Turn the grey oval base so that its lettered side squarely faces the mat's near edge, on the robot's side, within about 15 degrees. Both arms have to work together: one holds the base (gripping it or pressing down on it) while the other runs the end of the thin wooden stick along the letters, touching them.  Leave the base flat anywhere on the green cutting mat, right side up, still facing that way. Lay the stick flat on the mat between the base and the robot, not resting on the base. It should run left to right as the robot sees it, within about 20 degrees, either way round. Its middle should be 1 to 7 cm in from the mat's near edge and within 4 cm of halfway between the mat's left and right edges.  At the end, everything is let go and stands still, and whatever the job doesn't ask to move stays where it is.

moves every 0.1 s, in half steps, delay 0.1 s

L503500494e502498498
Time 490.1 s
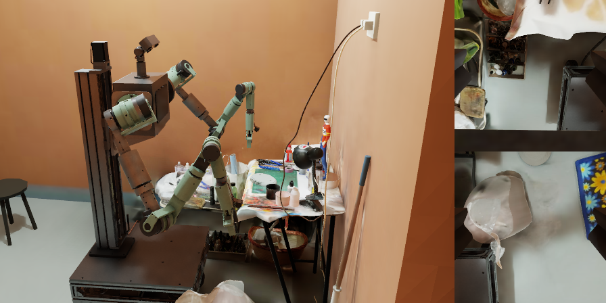C521 R510704580523597498488501401077e449684568 L534701802500600499489499401077e492676824

R501500492 L511500473500498500500e511494489
R501500492 L519502448498494500500e518490480
R502500496 L526502423496492500500e527486471
R502500496 L532504402496488500500e534480462
R502498496 L533504386498486502500e540474454
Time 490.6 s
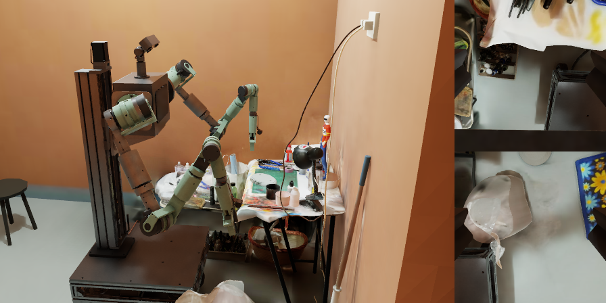C521 R510704580523597498488501401077e449684568 L538702790499600497497497400077e496674820

R502498496 L530504374498484502500e543470447
R502500496 L527506369498480502500e543466443
R502500496 L521506367500478502500e542462441
R502500496 L515506372502476502500e540458442
R501500494 L512508378502474500500e536458442
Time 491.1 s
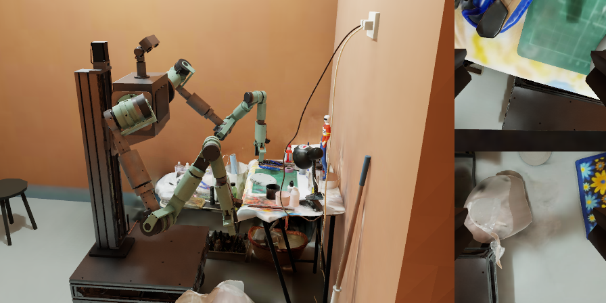C521 R510704580523597498488501401077e449684568 L545705758497600497519497402077e506666806

R499500494 L511508388504472500500e532458442
R500498498 L508508401504474500500e529458445
L507506413504476498500e525460451
L507506429504476496500e520464458
L507504445504480496500e515470466
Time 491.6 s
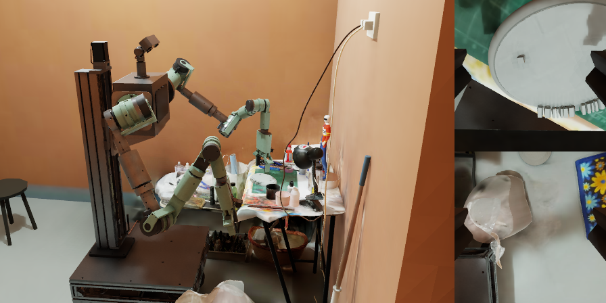C521 R510704580523597498488501401077e449684568 L547709732498600499545500410077e513656793

L504502461502486498500e512476475
L504500478502492498500e507484485
L501498492e503492494
L500496498
hold
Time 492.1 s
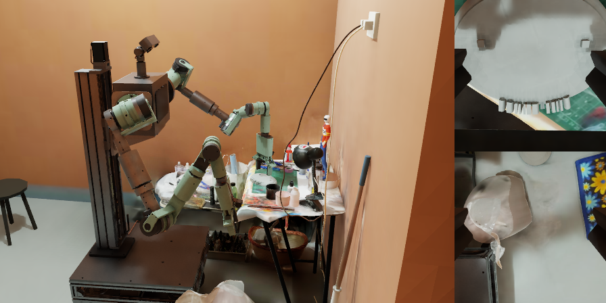C521 R510704580523597498488501401077e449684568 L548710725500600501554501416077e515652788

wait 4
R505504514502500502500e505500506
R517510553506498503500e520500520
R532516601513498507500e540498540
R541520647517496510500e558494558
R540520679516494515500e572488573
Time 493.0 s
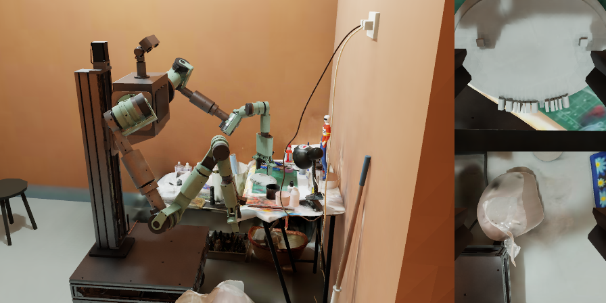C521 R514706594519598504488507401077e455683574 L548709725500600501553501415077e515651788

R532516696512494517500e579480584
R522512697506496518500e581470588
R511510684500496516500e579464586
R502508661491498513500e571458583
R497508631487502509500e562456576
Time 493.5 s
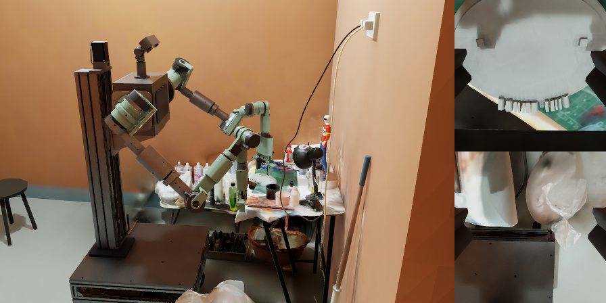C521 R520711642503600509487510401077e473677594 L548709725500600501553501415077e515651788

R496506599486502503500e551460563
R497504567488502501500e535468547
R498502538492502501500e521478528
R500500516e509490511
hold
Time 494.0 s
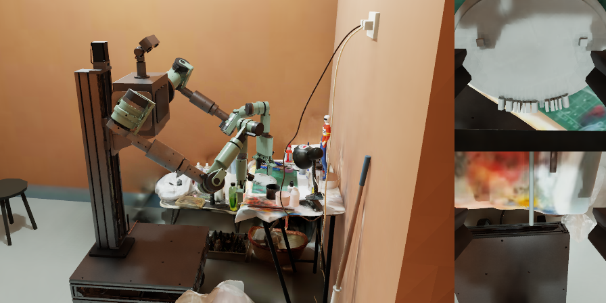C521 R518712661500600500484500401077e484669607 L548709725500600501553501415077e515651788

hold
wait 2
R500506498500500500485 L504506500500500500483
R500510498500500500485 L508510501498500502483
R500506498500500500489 L504508502500500502486
R500506500500500500489 L504508502500498500484
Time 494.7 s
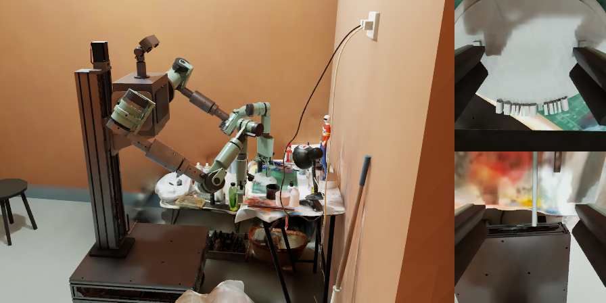C521 R518713662500600500484500401059e484669607 L548710724499600500553501415057e515651788

R500510500500502500490 L506508501500498500488
R500508498500502500491 L504508502500498500489
R498506498500500500488 L502508502
R500506500500500500489e491508507 L502508500
R500506500500500500492e491508509 L502508500
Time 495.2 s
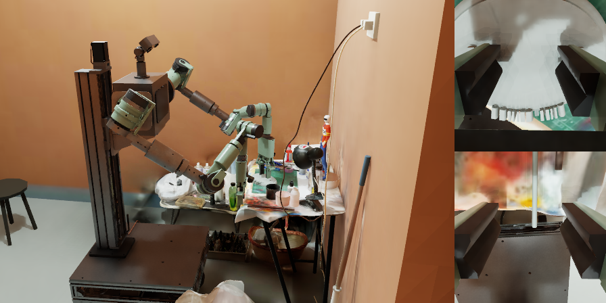C521 R518715661500600500483500401039e483670607 L550711724499600500554500416040e515651788

R500504498 L500508500
R500504500 L500508500
L500506500
R500502500 L500506502
hold
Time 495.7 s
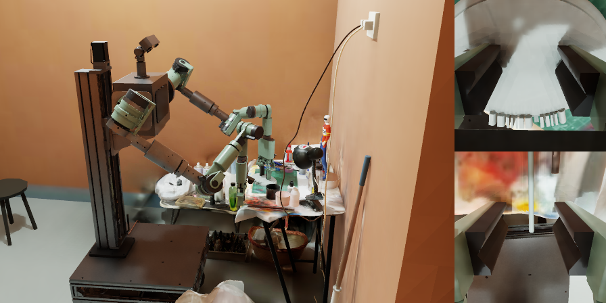C521 R519716661500600500483500401034e481671607 L550713724499600500554500416040e515652788

R500502500 L500502500500500500509
R500504500 L500502500500500500509
R500506500 L500502500500500500507
R500506498
R498506498 L500502500
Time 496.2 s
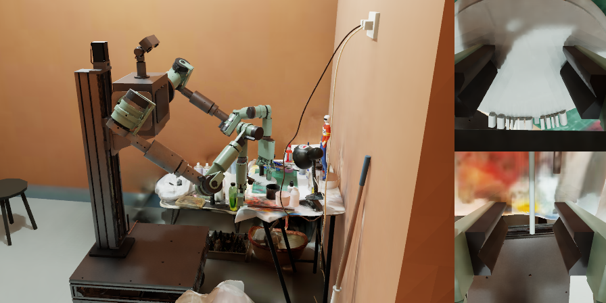C521 R518717661500600500483500401034e481671607 L550714724499600500554500416047e515652788

R500504500e491506509
R500504500e491506509
R500504500
L500504500500500500514
L502504500500500500514
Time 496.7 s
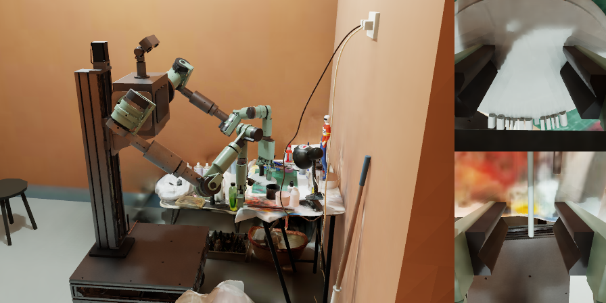C521 R518718661500600500483500401034e480672608 L550714724499600500554500416048e515652788

L500502500500500500511
L500500500500500500506
L500500500500500500506
L500500500500500500506
R498500502500500500495 L506490501500508500506
R500500502500500500495 L512480501500514500506
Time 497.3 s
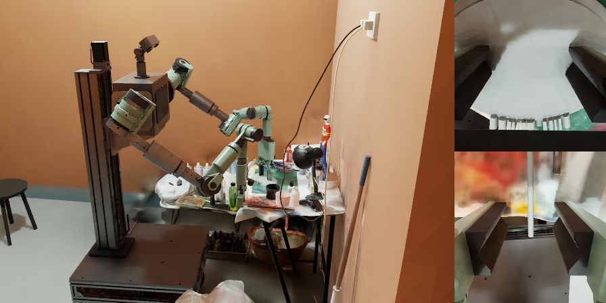C521 R518718661500600500483500401034e480672608 L550714725499600500553500415055e515652788

R500500500500500500491 L508484501500510500506
R500500498500500500491 L516494500500518500506
R500500498500500500491 L524500502500530500506
R500500500500500500491 L518498502500520500506
R500500500500500500491 L518498502500520500506
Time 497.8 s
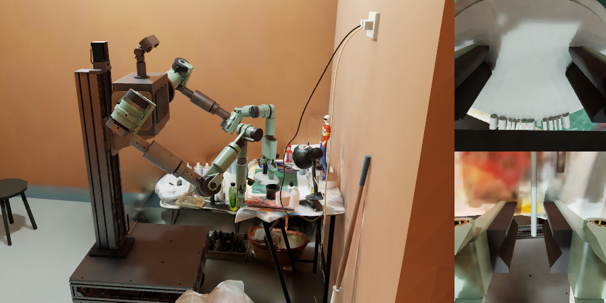C521 R518718662500600500483500401017e480672608 L554713725499600501537501407055e517649788

R500500500500500500493 L524500502498528500506
R500500500500500500495 L520498502500520500506
R500500500500500500495 L516500502500518500506
R500500500500500500495 L518500500500522500506
L520500500500522500506
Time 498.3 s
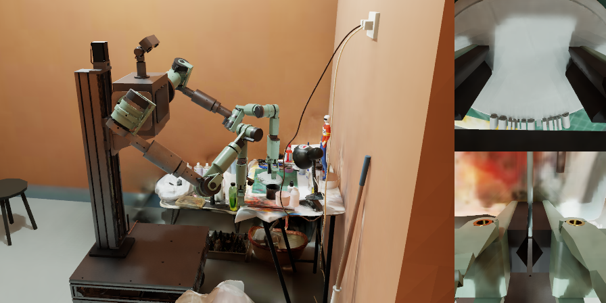C521 R518718662500600500483500401002e480672608 L559713726499600500516501401055e519646788

L512498501500512500506
L510500501500510500506
R500500500500500500506 L514502501500516500506
L514500503500516500506
Re495504509 L512500501500514500506
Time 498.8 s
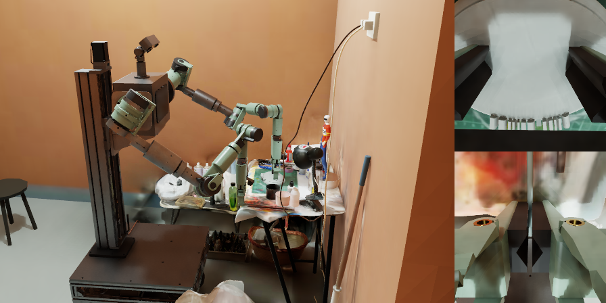C521 R518718662500600500483500401002e480672608 L562713726499600501501501400055e520643788

Re493504511 L510500501500510500506
L510500501500510500506
L508500501500510500506
L508500499500510498506
L508500499500510500506
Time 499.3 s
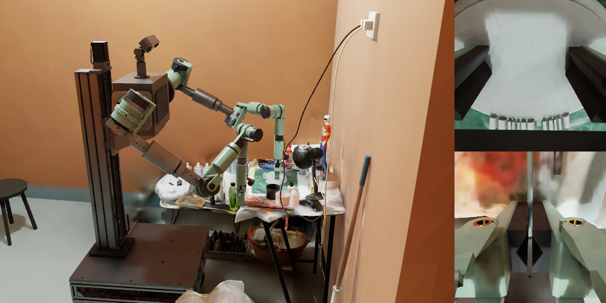C521 R519718661500600500483500401002e479673609 L565713726499600501490500400055e521641787

L508500501500508500506
L508500501498506500506
L506502501500506500506
L504500500500504500506
L502500500500502500506
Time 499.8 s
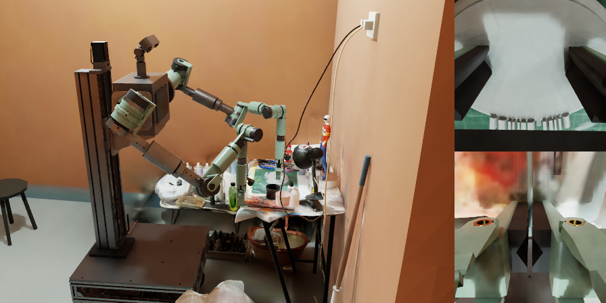C521 R519718661500600500483500401002e479673609 L567714727499600500483500401055e522640787

L500504500500502500506
L502506500500502500506
L502504500500502500506
L500504500500500500506
L500504500500500500506
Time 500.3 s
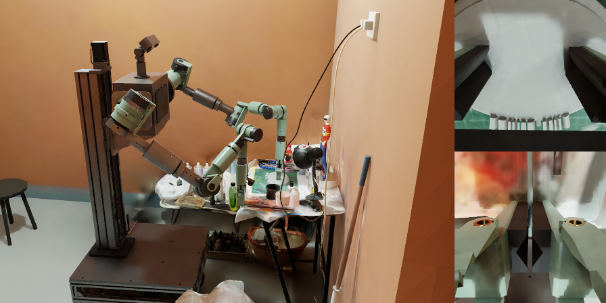C521 R519718661500600500483500401002e479673609 L567714727499600500482500402055e522640787

L500504500500502500506
L502504498500502500506
L502506500500500500506
L500504500500500500506
L500502498500500500506
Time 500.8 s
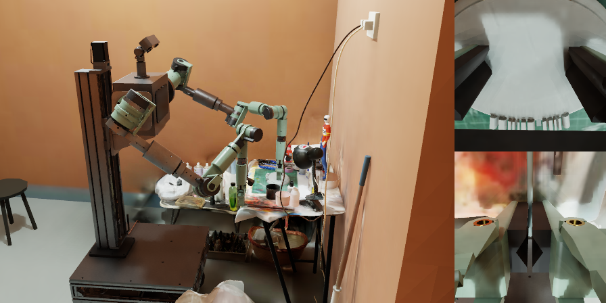C521 R519718661500600500483500401002e479673609 L568714726499600500480500402055e522640786

L500500498498500500506
L500500500498500500506
L500502500500500500506
L500502498500500500506
L500500498500500500506
R496488500 L500500500500500500506
R494478501 L500502500500498500506
R494472503 L500502498500498500506
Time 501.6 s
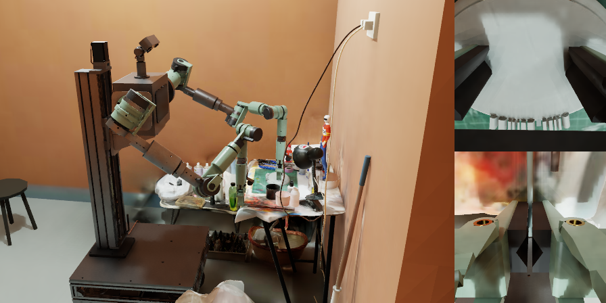C521 R518717661500600500483500401002e479673609 L568714726499600500480500402055e522640786

R496478502 L500500498500500500506
R490482503500500496500 L500500500500500500506
R482482502 L500502500500500500506
R478482504500500496500 L500502498500500500506
R478484504 L500500500500500500506
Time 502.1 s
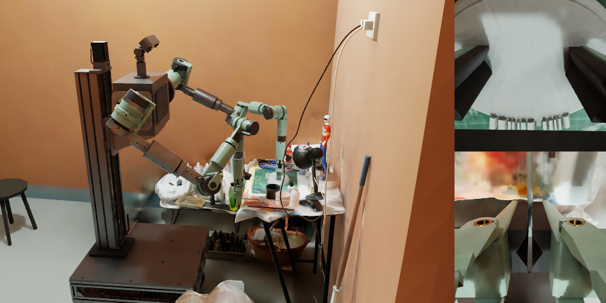C521 R515711662502600500484500401002e480672611 L568714726499600500480500402055e522640786

R478482504500500496500 L500500500500500500506
R478482504498500496500 L500502498500500500506
R478482504500498496500 L500500498498500500506
R486490501 L500500500498500500506
R486490505500498498500 L500502500500500500506
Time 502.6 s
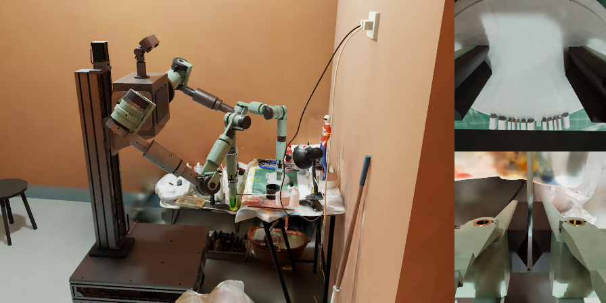C521 R510707662506600499484500401002e478673613 L568714726499600500480500402055e522640786

R481486508498496496500 L500502498500500500506
R479482510500494496500 L500500498500500500506
R481484510500494496500 L500500500500498500506
R479484510e508492503 L500502500500498500506
R479484510500496498500e510490503 L500502500500500500506
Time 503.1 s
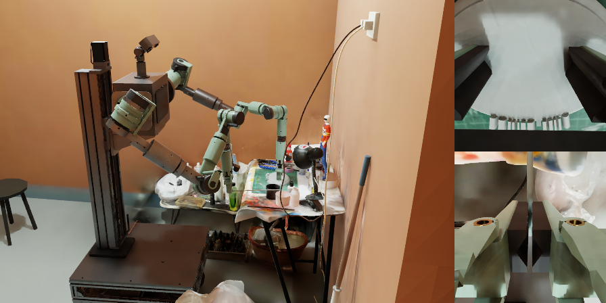C521 R505703665508600499487500401002e478673615 L568714726499600500480500402055e522640786

R486488505500494498500 L500500500500500500506
R491494513500488498500 L500500500500500500506
R492496523500482500500 L500502498500500500506
R491496527500480500500 L500502498500500500506
R494496521500484500500 L500500500500500500506
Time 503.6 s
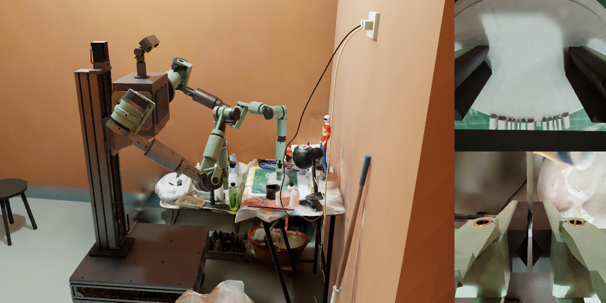C521 R501701668509600499497499400002e480671617 L568714726499600500480500402055e522640786

R496498521500482502500e516486500 L500500500500500500506
R497500526500478502500e520482502 L500500498500500500506
R497498528500478502500 L500500498498500500506
R500498518500486500500 L500502500498500500506
R500500518498486500500 L500502500500500500506
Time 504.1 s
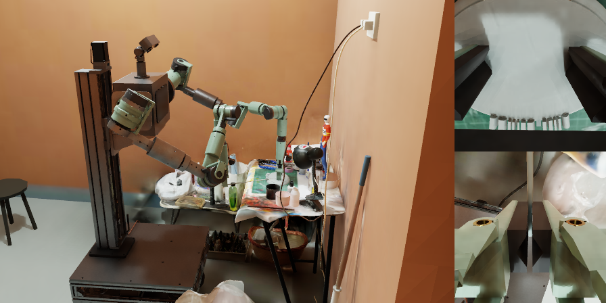C521 R500701674508600501515499401002e483668618 L568714726499600500480500402055e522640786

R500502524498480502500 L500500498500500500506
R501502528498478504500 L500500498500500500506
R500502518500486504500 L500502500500500500506
R502502520498486504500 L500502500500500500506
R504504524496482504500 L500500500500500500506
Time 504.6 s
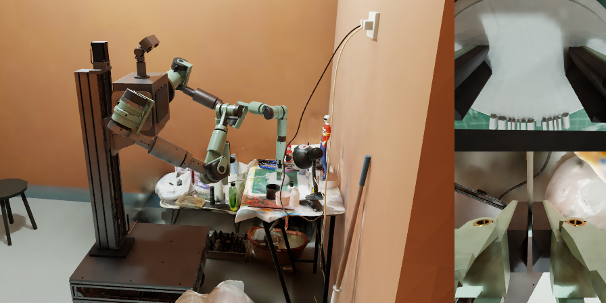C521 R500701680505600500530499405002e485665621 L568714726499600500480500402055e522640786

R505504528498480504500 L500500498500500500506
R504504520498486504500 L500500498500498500506
R506504519498488504500 L500500500500498498506
R506506521497484506500 L500502500500500500506
R506506523497484506500 L500502500500500500506
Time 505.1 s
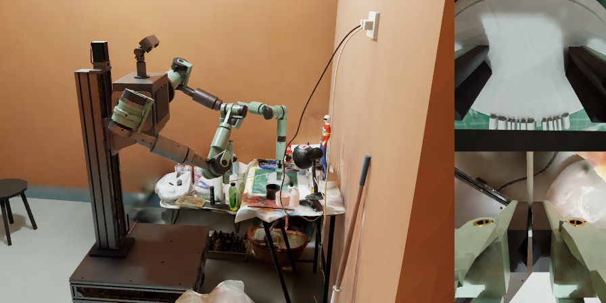C521 R501703685501600499544498410002e487661625 L568714726499600500480500402055e522640786

R508506521496486504500 L500500500500500500506
R505504514498492502500e494498521 L500502500500500500506
R505502512498492504500e492500521 L500502500500500500506
R503504514498490504500 L500500500500500500506
R505504514498492504500 L500500498498500500506
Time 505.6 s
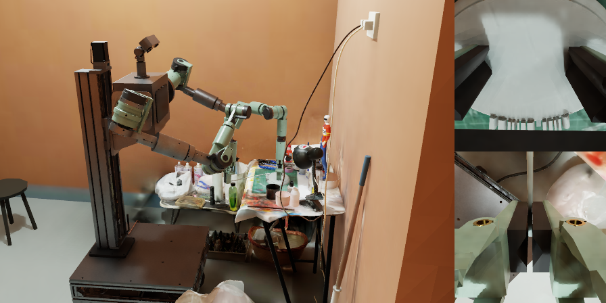C521 R503704690496600496554499416002e487659630 L568714726499600500480500402055e522640786

R505504514498492504500 L500502498500500500506
R505504512496492502500 L500502500500500500506
R505504510498494502500 L500500500500500500506
R505502510498494502500 L500500500500500500506
R503502508498494502500e492498519 L500500500500498500506
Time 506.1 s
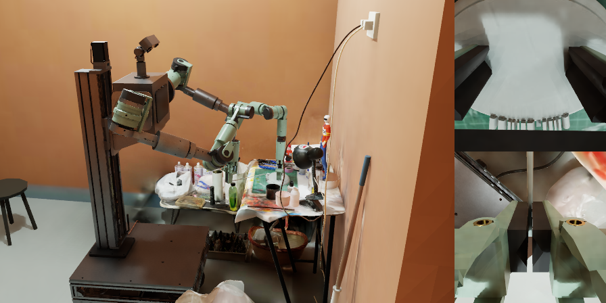C521 R504705693494600494560498420002e488656633 L568714726499600500480500402055e522640786

R503502508e490500517 L500500500500498500506
R503502506498498502500 L500502500500500500506
R503502506498496502500 L500502498500500500506
R503500506500496502500 L500500500500500500506
R503502506500496502500 L500500500498500500506
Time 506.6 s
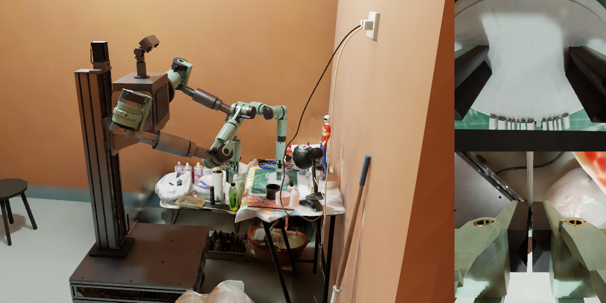C521 R505706694492599492563499422002e487655636 L568714726499600500480500402055e522640786

R503502506 L500500500498500500506
R502500504498498500500 L500500500500500500506
R502500504498496502500e491500515 L500502498500500500506
R503502506e489502515 L500502498500500500506
R501502506500498502500 L500500498500500500506
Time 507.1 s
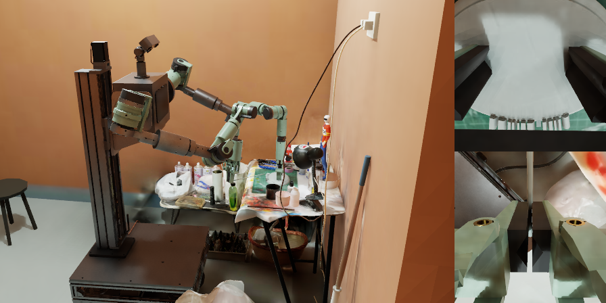C521 R506706696491599491566499425002e487654638 L568714726500600500480500402055e522640787

R500502504 L500500500500500500506
R500502504498498500500 L500500500500500500506
R502500504498496500500 L500500500500498500506
R502500504 L500502500500498500506
R502502504500498502500 L500502500500500500506
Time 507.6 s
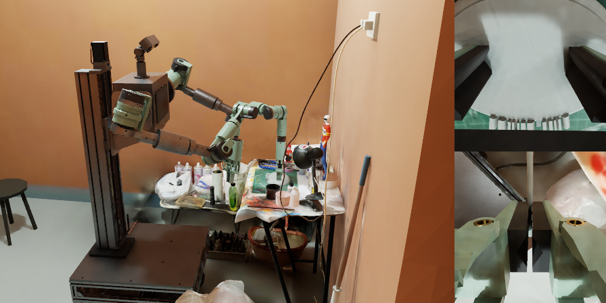C521 R506706696490599490567499426002e487653640 L568714726499600500480500402055e522640787

L500500500500500500506
L500500498500500500506
L500500498500500500506
L500500500500500500506
R512498503 L500502500500500500506
R524498504 L500502500500500500506
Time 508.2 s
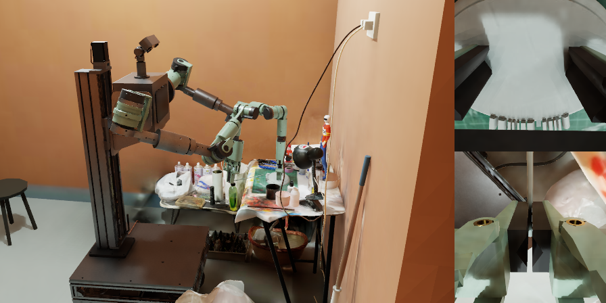C521 R507707697490599490568500427002e487653641 L568714726499600500480500402055e522640786

R522500504 L500500500500500500506
R522500500 L500500500500500500506
R525500493 L500500498500500500506
R519500494 L500502500500500500506
R509500485500498498500 L500502500498500500506
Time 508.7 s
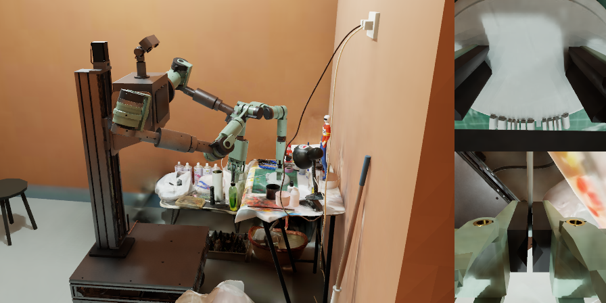C521 R512707697489599490569500428002e489650641 L568714726499600500480500402055e522640786

R506500475500496498500e495516488 L500500500498498500506
R504500481e493512495 L498500500500500500506
R502500482500498500500 L500500498500500500506
R506500475500496500500 L500502498500500500506
R505500471498496500500 L500502500500500500506
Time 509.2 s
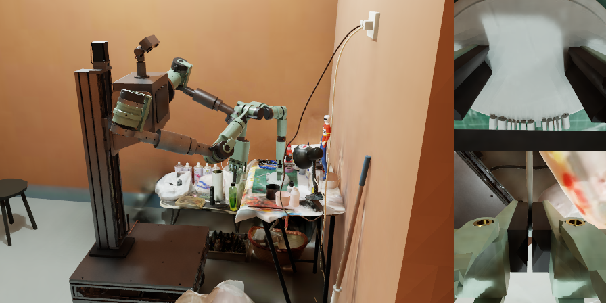C521 R513706693491599491573500431002e489652638 L568715726500600500481500402055e522640787

R505500469498496500500 L500500500500500500506
R505500471500496500500 L500500500500500500506
R507500471500496500500 L500500500500500500506
R509500471500496500500 L498500500500500500506
R508500475500496500500e495512490 L500502500500500500506
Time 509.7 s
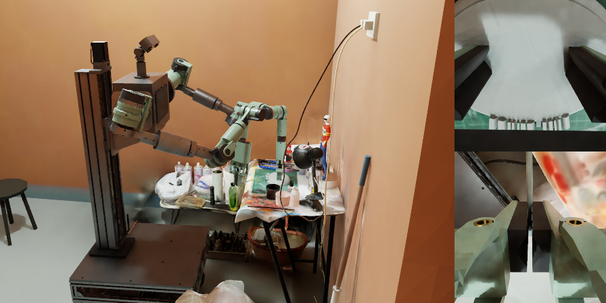C521 R514706686491599490577501436002e490654633 L568715726500600500481500402055e522640787

R508502477e493512495 L500502500500500500506
R506502479498498500500 L500500500500500500506
R506500481 L500500500500500500506
R506500483500500500500 L500500500500500500506
R505500485500498498500 L500500500500500500506
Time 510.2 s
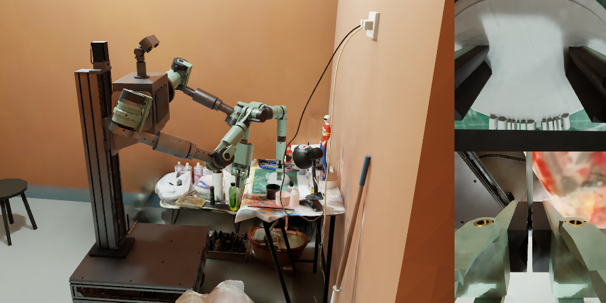C521 R516706681491599489579501439002e490655630 L568715726500600500481500402055e522640787

R503500492 L500500500500500500506
R503500492 L498500500500500500506
R505500489 L500500500500500500506
R505500489500500500500 L500502500500500500506
R505500489e492508503 L500500500500500500506
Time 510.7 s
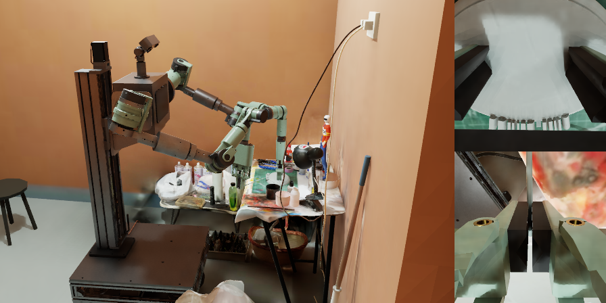C521 R517706678492599489581500441002e490656628 L568715726500600500481500402055e522640787

R505500491e490508505 L500500500500500500506
R503500494500502500500 L500500500500500500506
R503500494 L500500500500500500506
R503500494 L500500500500500500506
R503500494500500500500 L500500500500500500506
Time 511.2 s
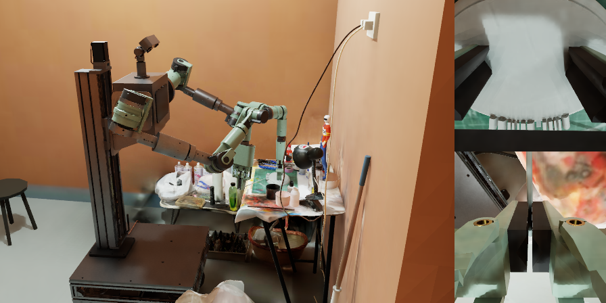C521 R518706676491599489582500442002e489657628 L568715726500600500481500402055e522640787

R503500494 L500502500500500500506
R501500494 L500500500500500500506
R501500494 L500500500500500500506
R504500496e492506505 L498500500500500500506
R504500496500500498500e493506507 L498500500500500500506
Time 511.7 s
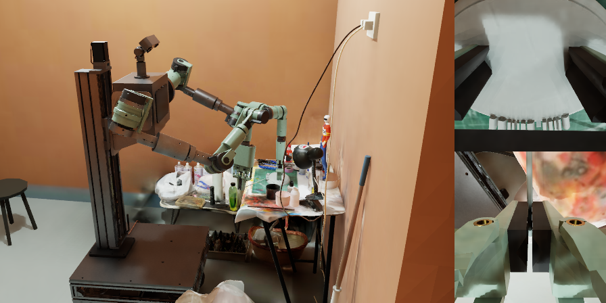C521 R518706675491599489582501443002e490657627 L568715726500600500481500402055e522640787

R501502494 L500502502500500502506
R502500496 L500500502500500502506
R504500496 L500500500500500500506
R503500494 L500500500500500500506
R502500496498500500500 L500500500500500500506
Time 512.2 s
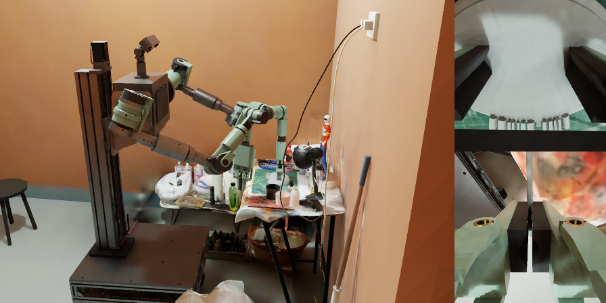C521 R519706674492599489583500444002e489658627 L568715726500600500481500402055e522640786

L500500500500500500506
L500500500500500500506
L498500500500500500506
L498502500500500500506
L500502500500500500506
L500500500500500500506
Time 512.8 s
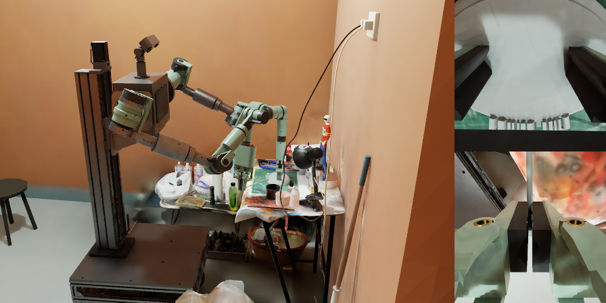C521 R519706674492599488583500444002e489658626 L568715726500600500481500402055e522640786

L500500502500500500506
R502504502502490500500 L500500500500500500506
R502508504504480500500 L500500500500500500506
R509510511504480500500 L500500500500500500506
R514508517504482498500 L500500500500500500506
R516508520504482498500 L500500500500500500506
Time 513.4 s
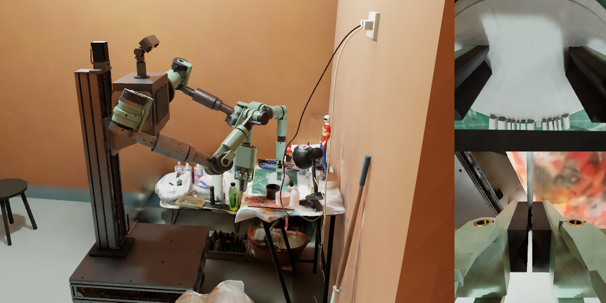C521 R521708675494599489588500452002e489658626 L568715726500600500481500402055e522640787

R516508520502482500500 L500500500500500500506
R516506520502486500500 L500500500500500500506
R516506522504488500500e496496519 L500500502500500500506
R516506522504488500500e496496519 L500500502500500500506
R516506522502490500500 L500502500500500500506
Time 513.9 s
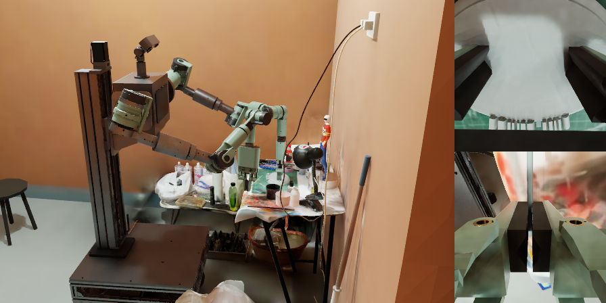C521 R526709680497600492593500463002e490656628 L568715726500600500481500402055e522640787

R516506520502488500500 L498502500500500500506
R518506522504488500500 L498500500500500500506
R514504517504492500500 L500500500500500500506
R514504517502490500500 L500500500500500502506
R516506520502488500500 L500500500500500502506
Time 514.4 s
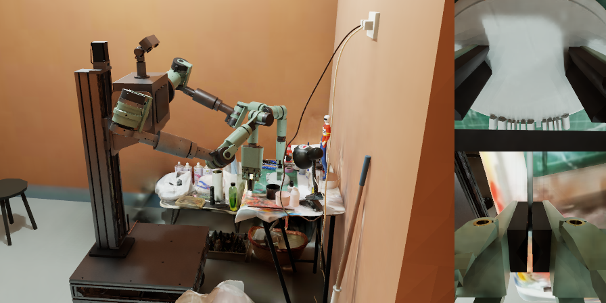C521 R530711685498600494595500470002e491654631 L568715726500600500481500402055e522640787

R516504522504490500500e496494519 L500500500500500500506
R514504519504490500500e494496517 L500500500500500500506
R512504519502490500500 L500500500500500500506
R512506515502492500500 L500500500500500500506
R512504515502492498500 L498500500500500500506
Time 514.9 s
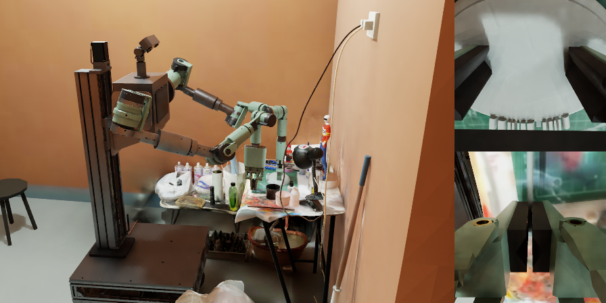C521 R534712690499600496598501478002e491651635 L568715726500600500481500402055e522640786

R509504513502492500500 L498500500500500500506
R505500508 L500502502500500500506
R503502506 L500502500500500500506
R505504510502494500500 L500500500500500500506
R507504509502494500500 L500500500500500500506
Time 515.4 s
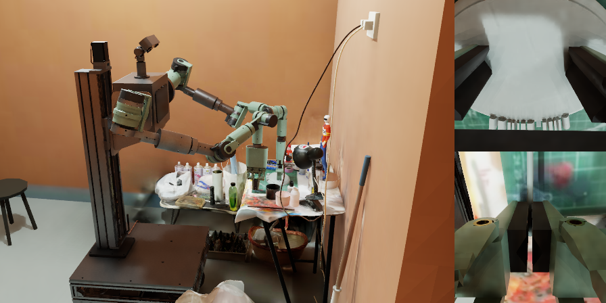C521 R536713692499600497598500481002e491650636 L568715726500600500481500402055e522640786

R507502507500494500500 L500500500500500500506
R505502508e493500513 L500500500500500500506
R503502508502496500500e491504511 L498500500500500500506
R503502508 L500500500500500500506
R502504504500496500500 L500502502500500500506
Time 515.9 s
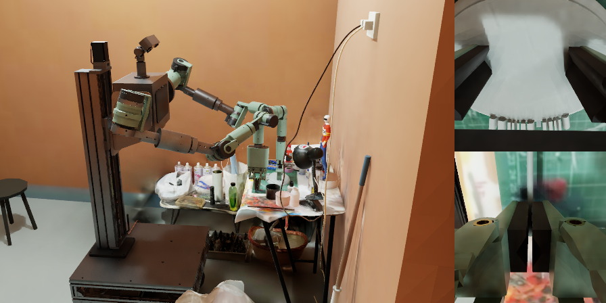C521 R538714694500600498599500484002e490649639 L568715726500600500481500402055e522640786

R503504506 L500500500500500500506
R503502506502496500500 L500500500500500500506
R502502502 L500500500500500500506
R502504500 L500500500500500500506
R500506500 L500500500500500500506
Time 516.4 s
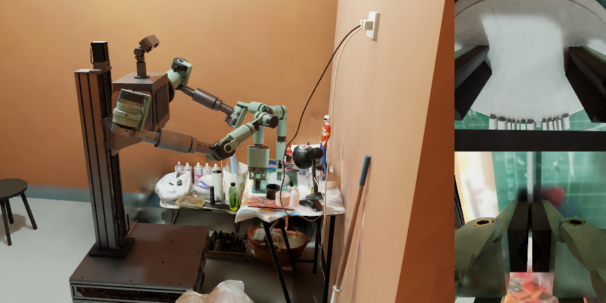C521 R538715695500600499599500486002e490648639 L568715726500600500481500402055e522640787

R498504502 L500500500500500500506
R498504502 L500500500500500500506
R500506502 L500500500500500500506
R500506500 L500500500500500500506
R500504500 L500500500500500500506
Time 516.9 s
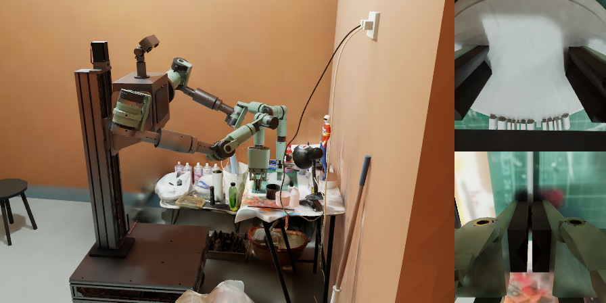C521 R539716695500600499599500486002e490649639 L568715726500600500481500402055e522640787

R500504502e493504509 L498500500500500500506
R498504502e491504509 L500500500500500500506
R498504500 L500500502500500500506
L500500500500500500506
L500500500500500500506
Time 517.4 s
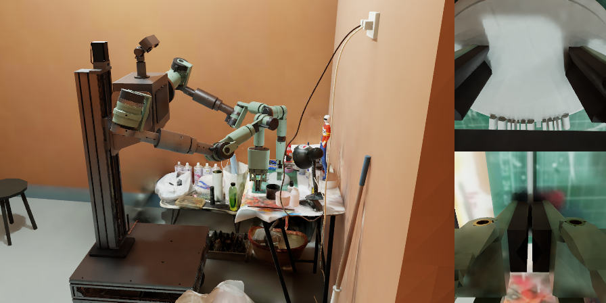C521 R539717695500600499599500486002e489649640 L568715726500600500481500402055e522640787

L500500500500500500506
R498500500500496500514 L500500500500500500496
R498500500500496500510
R500500500500500500517 L500498500
R500498500500500500510
R500490500500500500509 L500492500
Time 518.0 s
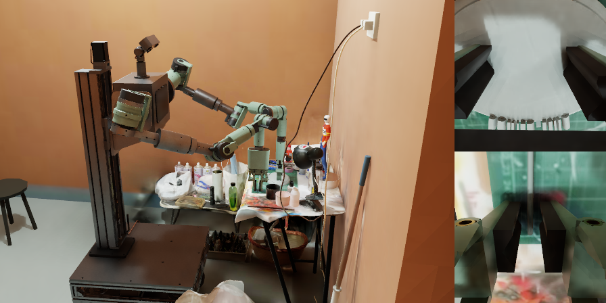C521 R539717695500600499599500487016e489649640 L568715726500600500481500402052e522640787

R500484500 L500486500
R498478498 L500478502
R496472496 L500474504
R495472494 L502472504
R497476494 L502476504
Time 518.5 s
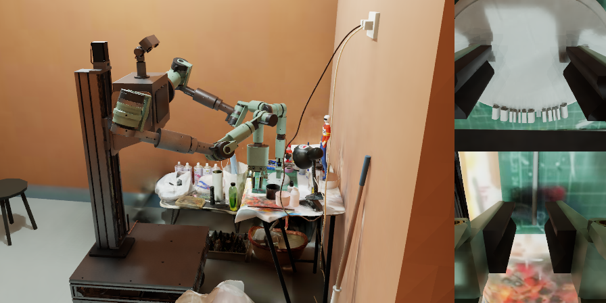C521 R538712695500600499599500488021e490649640 L567711726500600500480500402052e522639787

R495478492 L503476506
R493476491 L501476510
R493476487 L501474512
R493476487 L503476512
R495488492 L503486506
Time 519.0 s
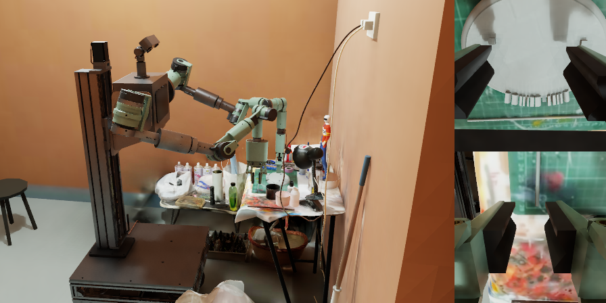C521 R536705692500600499599499488021e491648638 L568705728500600500480500402052e524637789

L502496502
L500498500
hold
hold
hold
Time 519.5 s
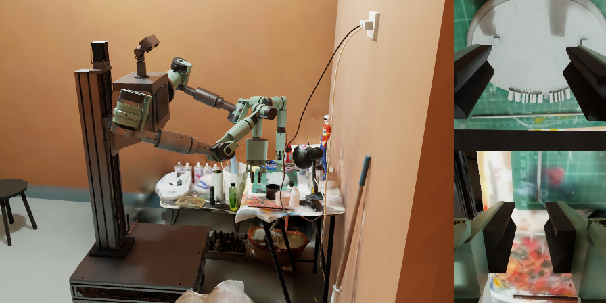C521 R536704692501600499599499488021e491649638 L568704729500600500480500402052e524636790

hold
hold
hold
hold
hold
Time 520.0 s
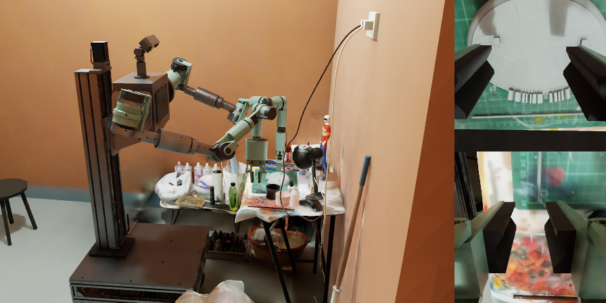C521 R536704692500600499599499488021e491649638 L568704729500600500480500402052e524636790

hold
hold
hold
hold
hold
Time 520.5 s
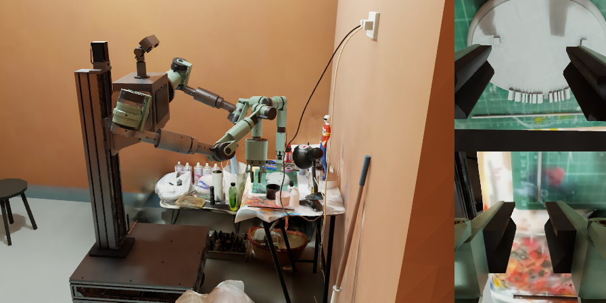C521 R536704692500600499599499488021e491649638 L568704729500600500480500402052e524636790

done
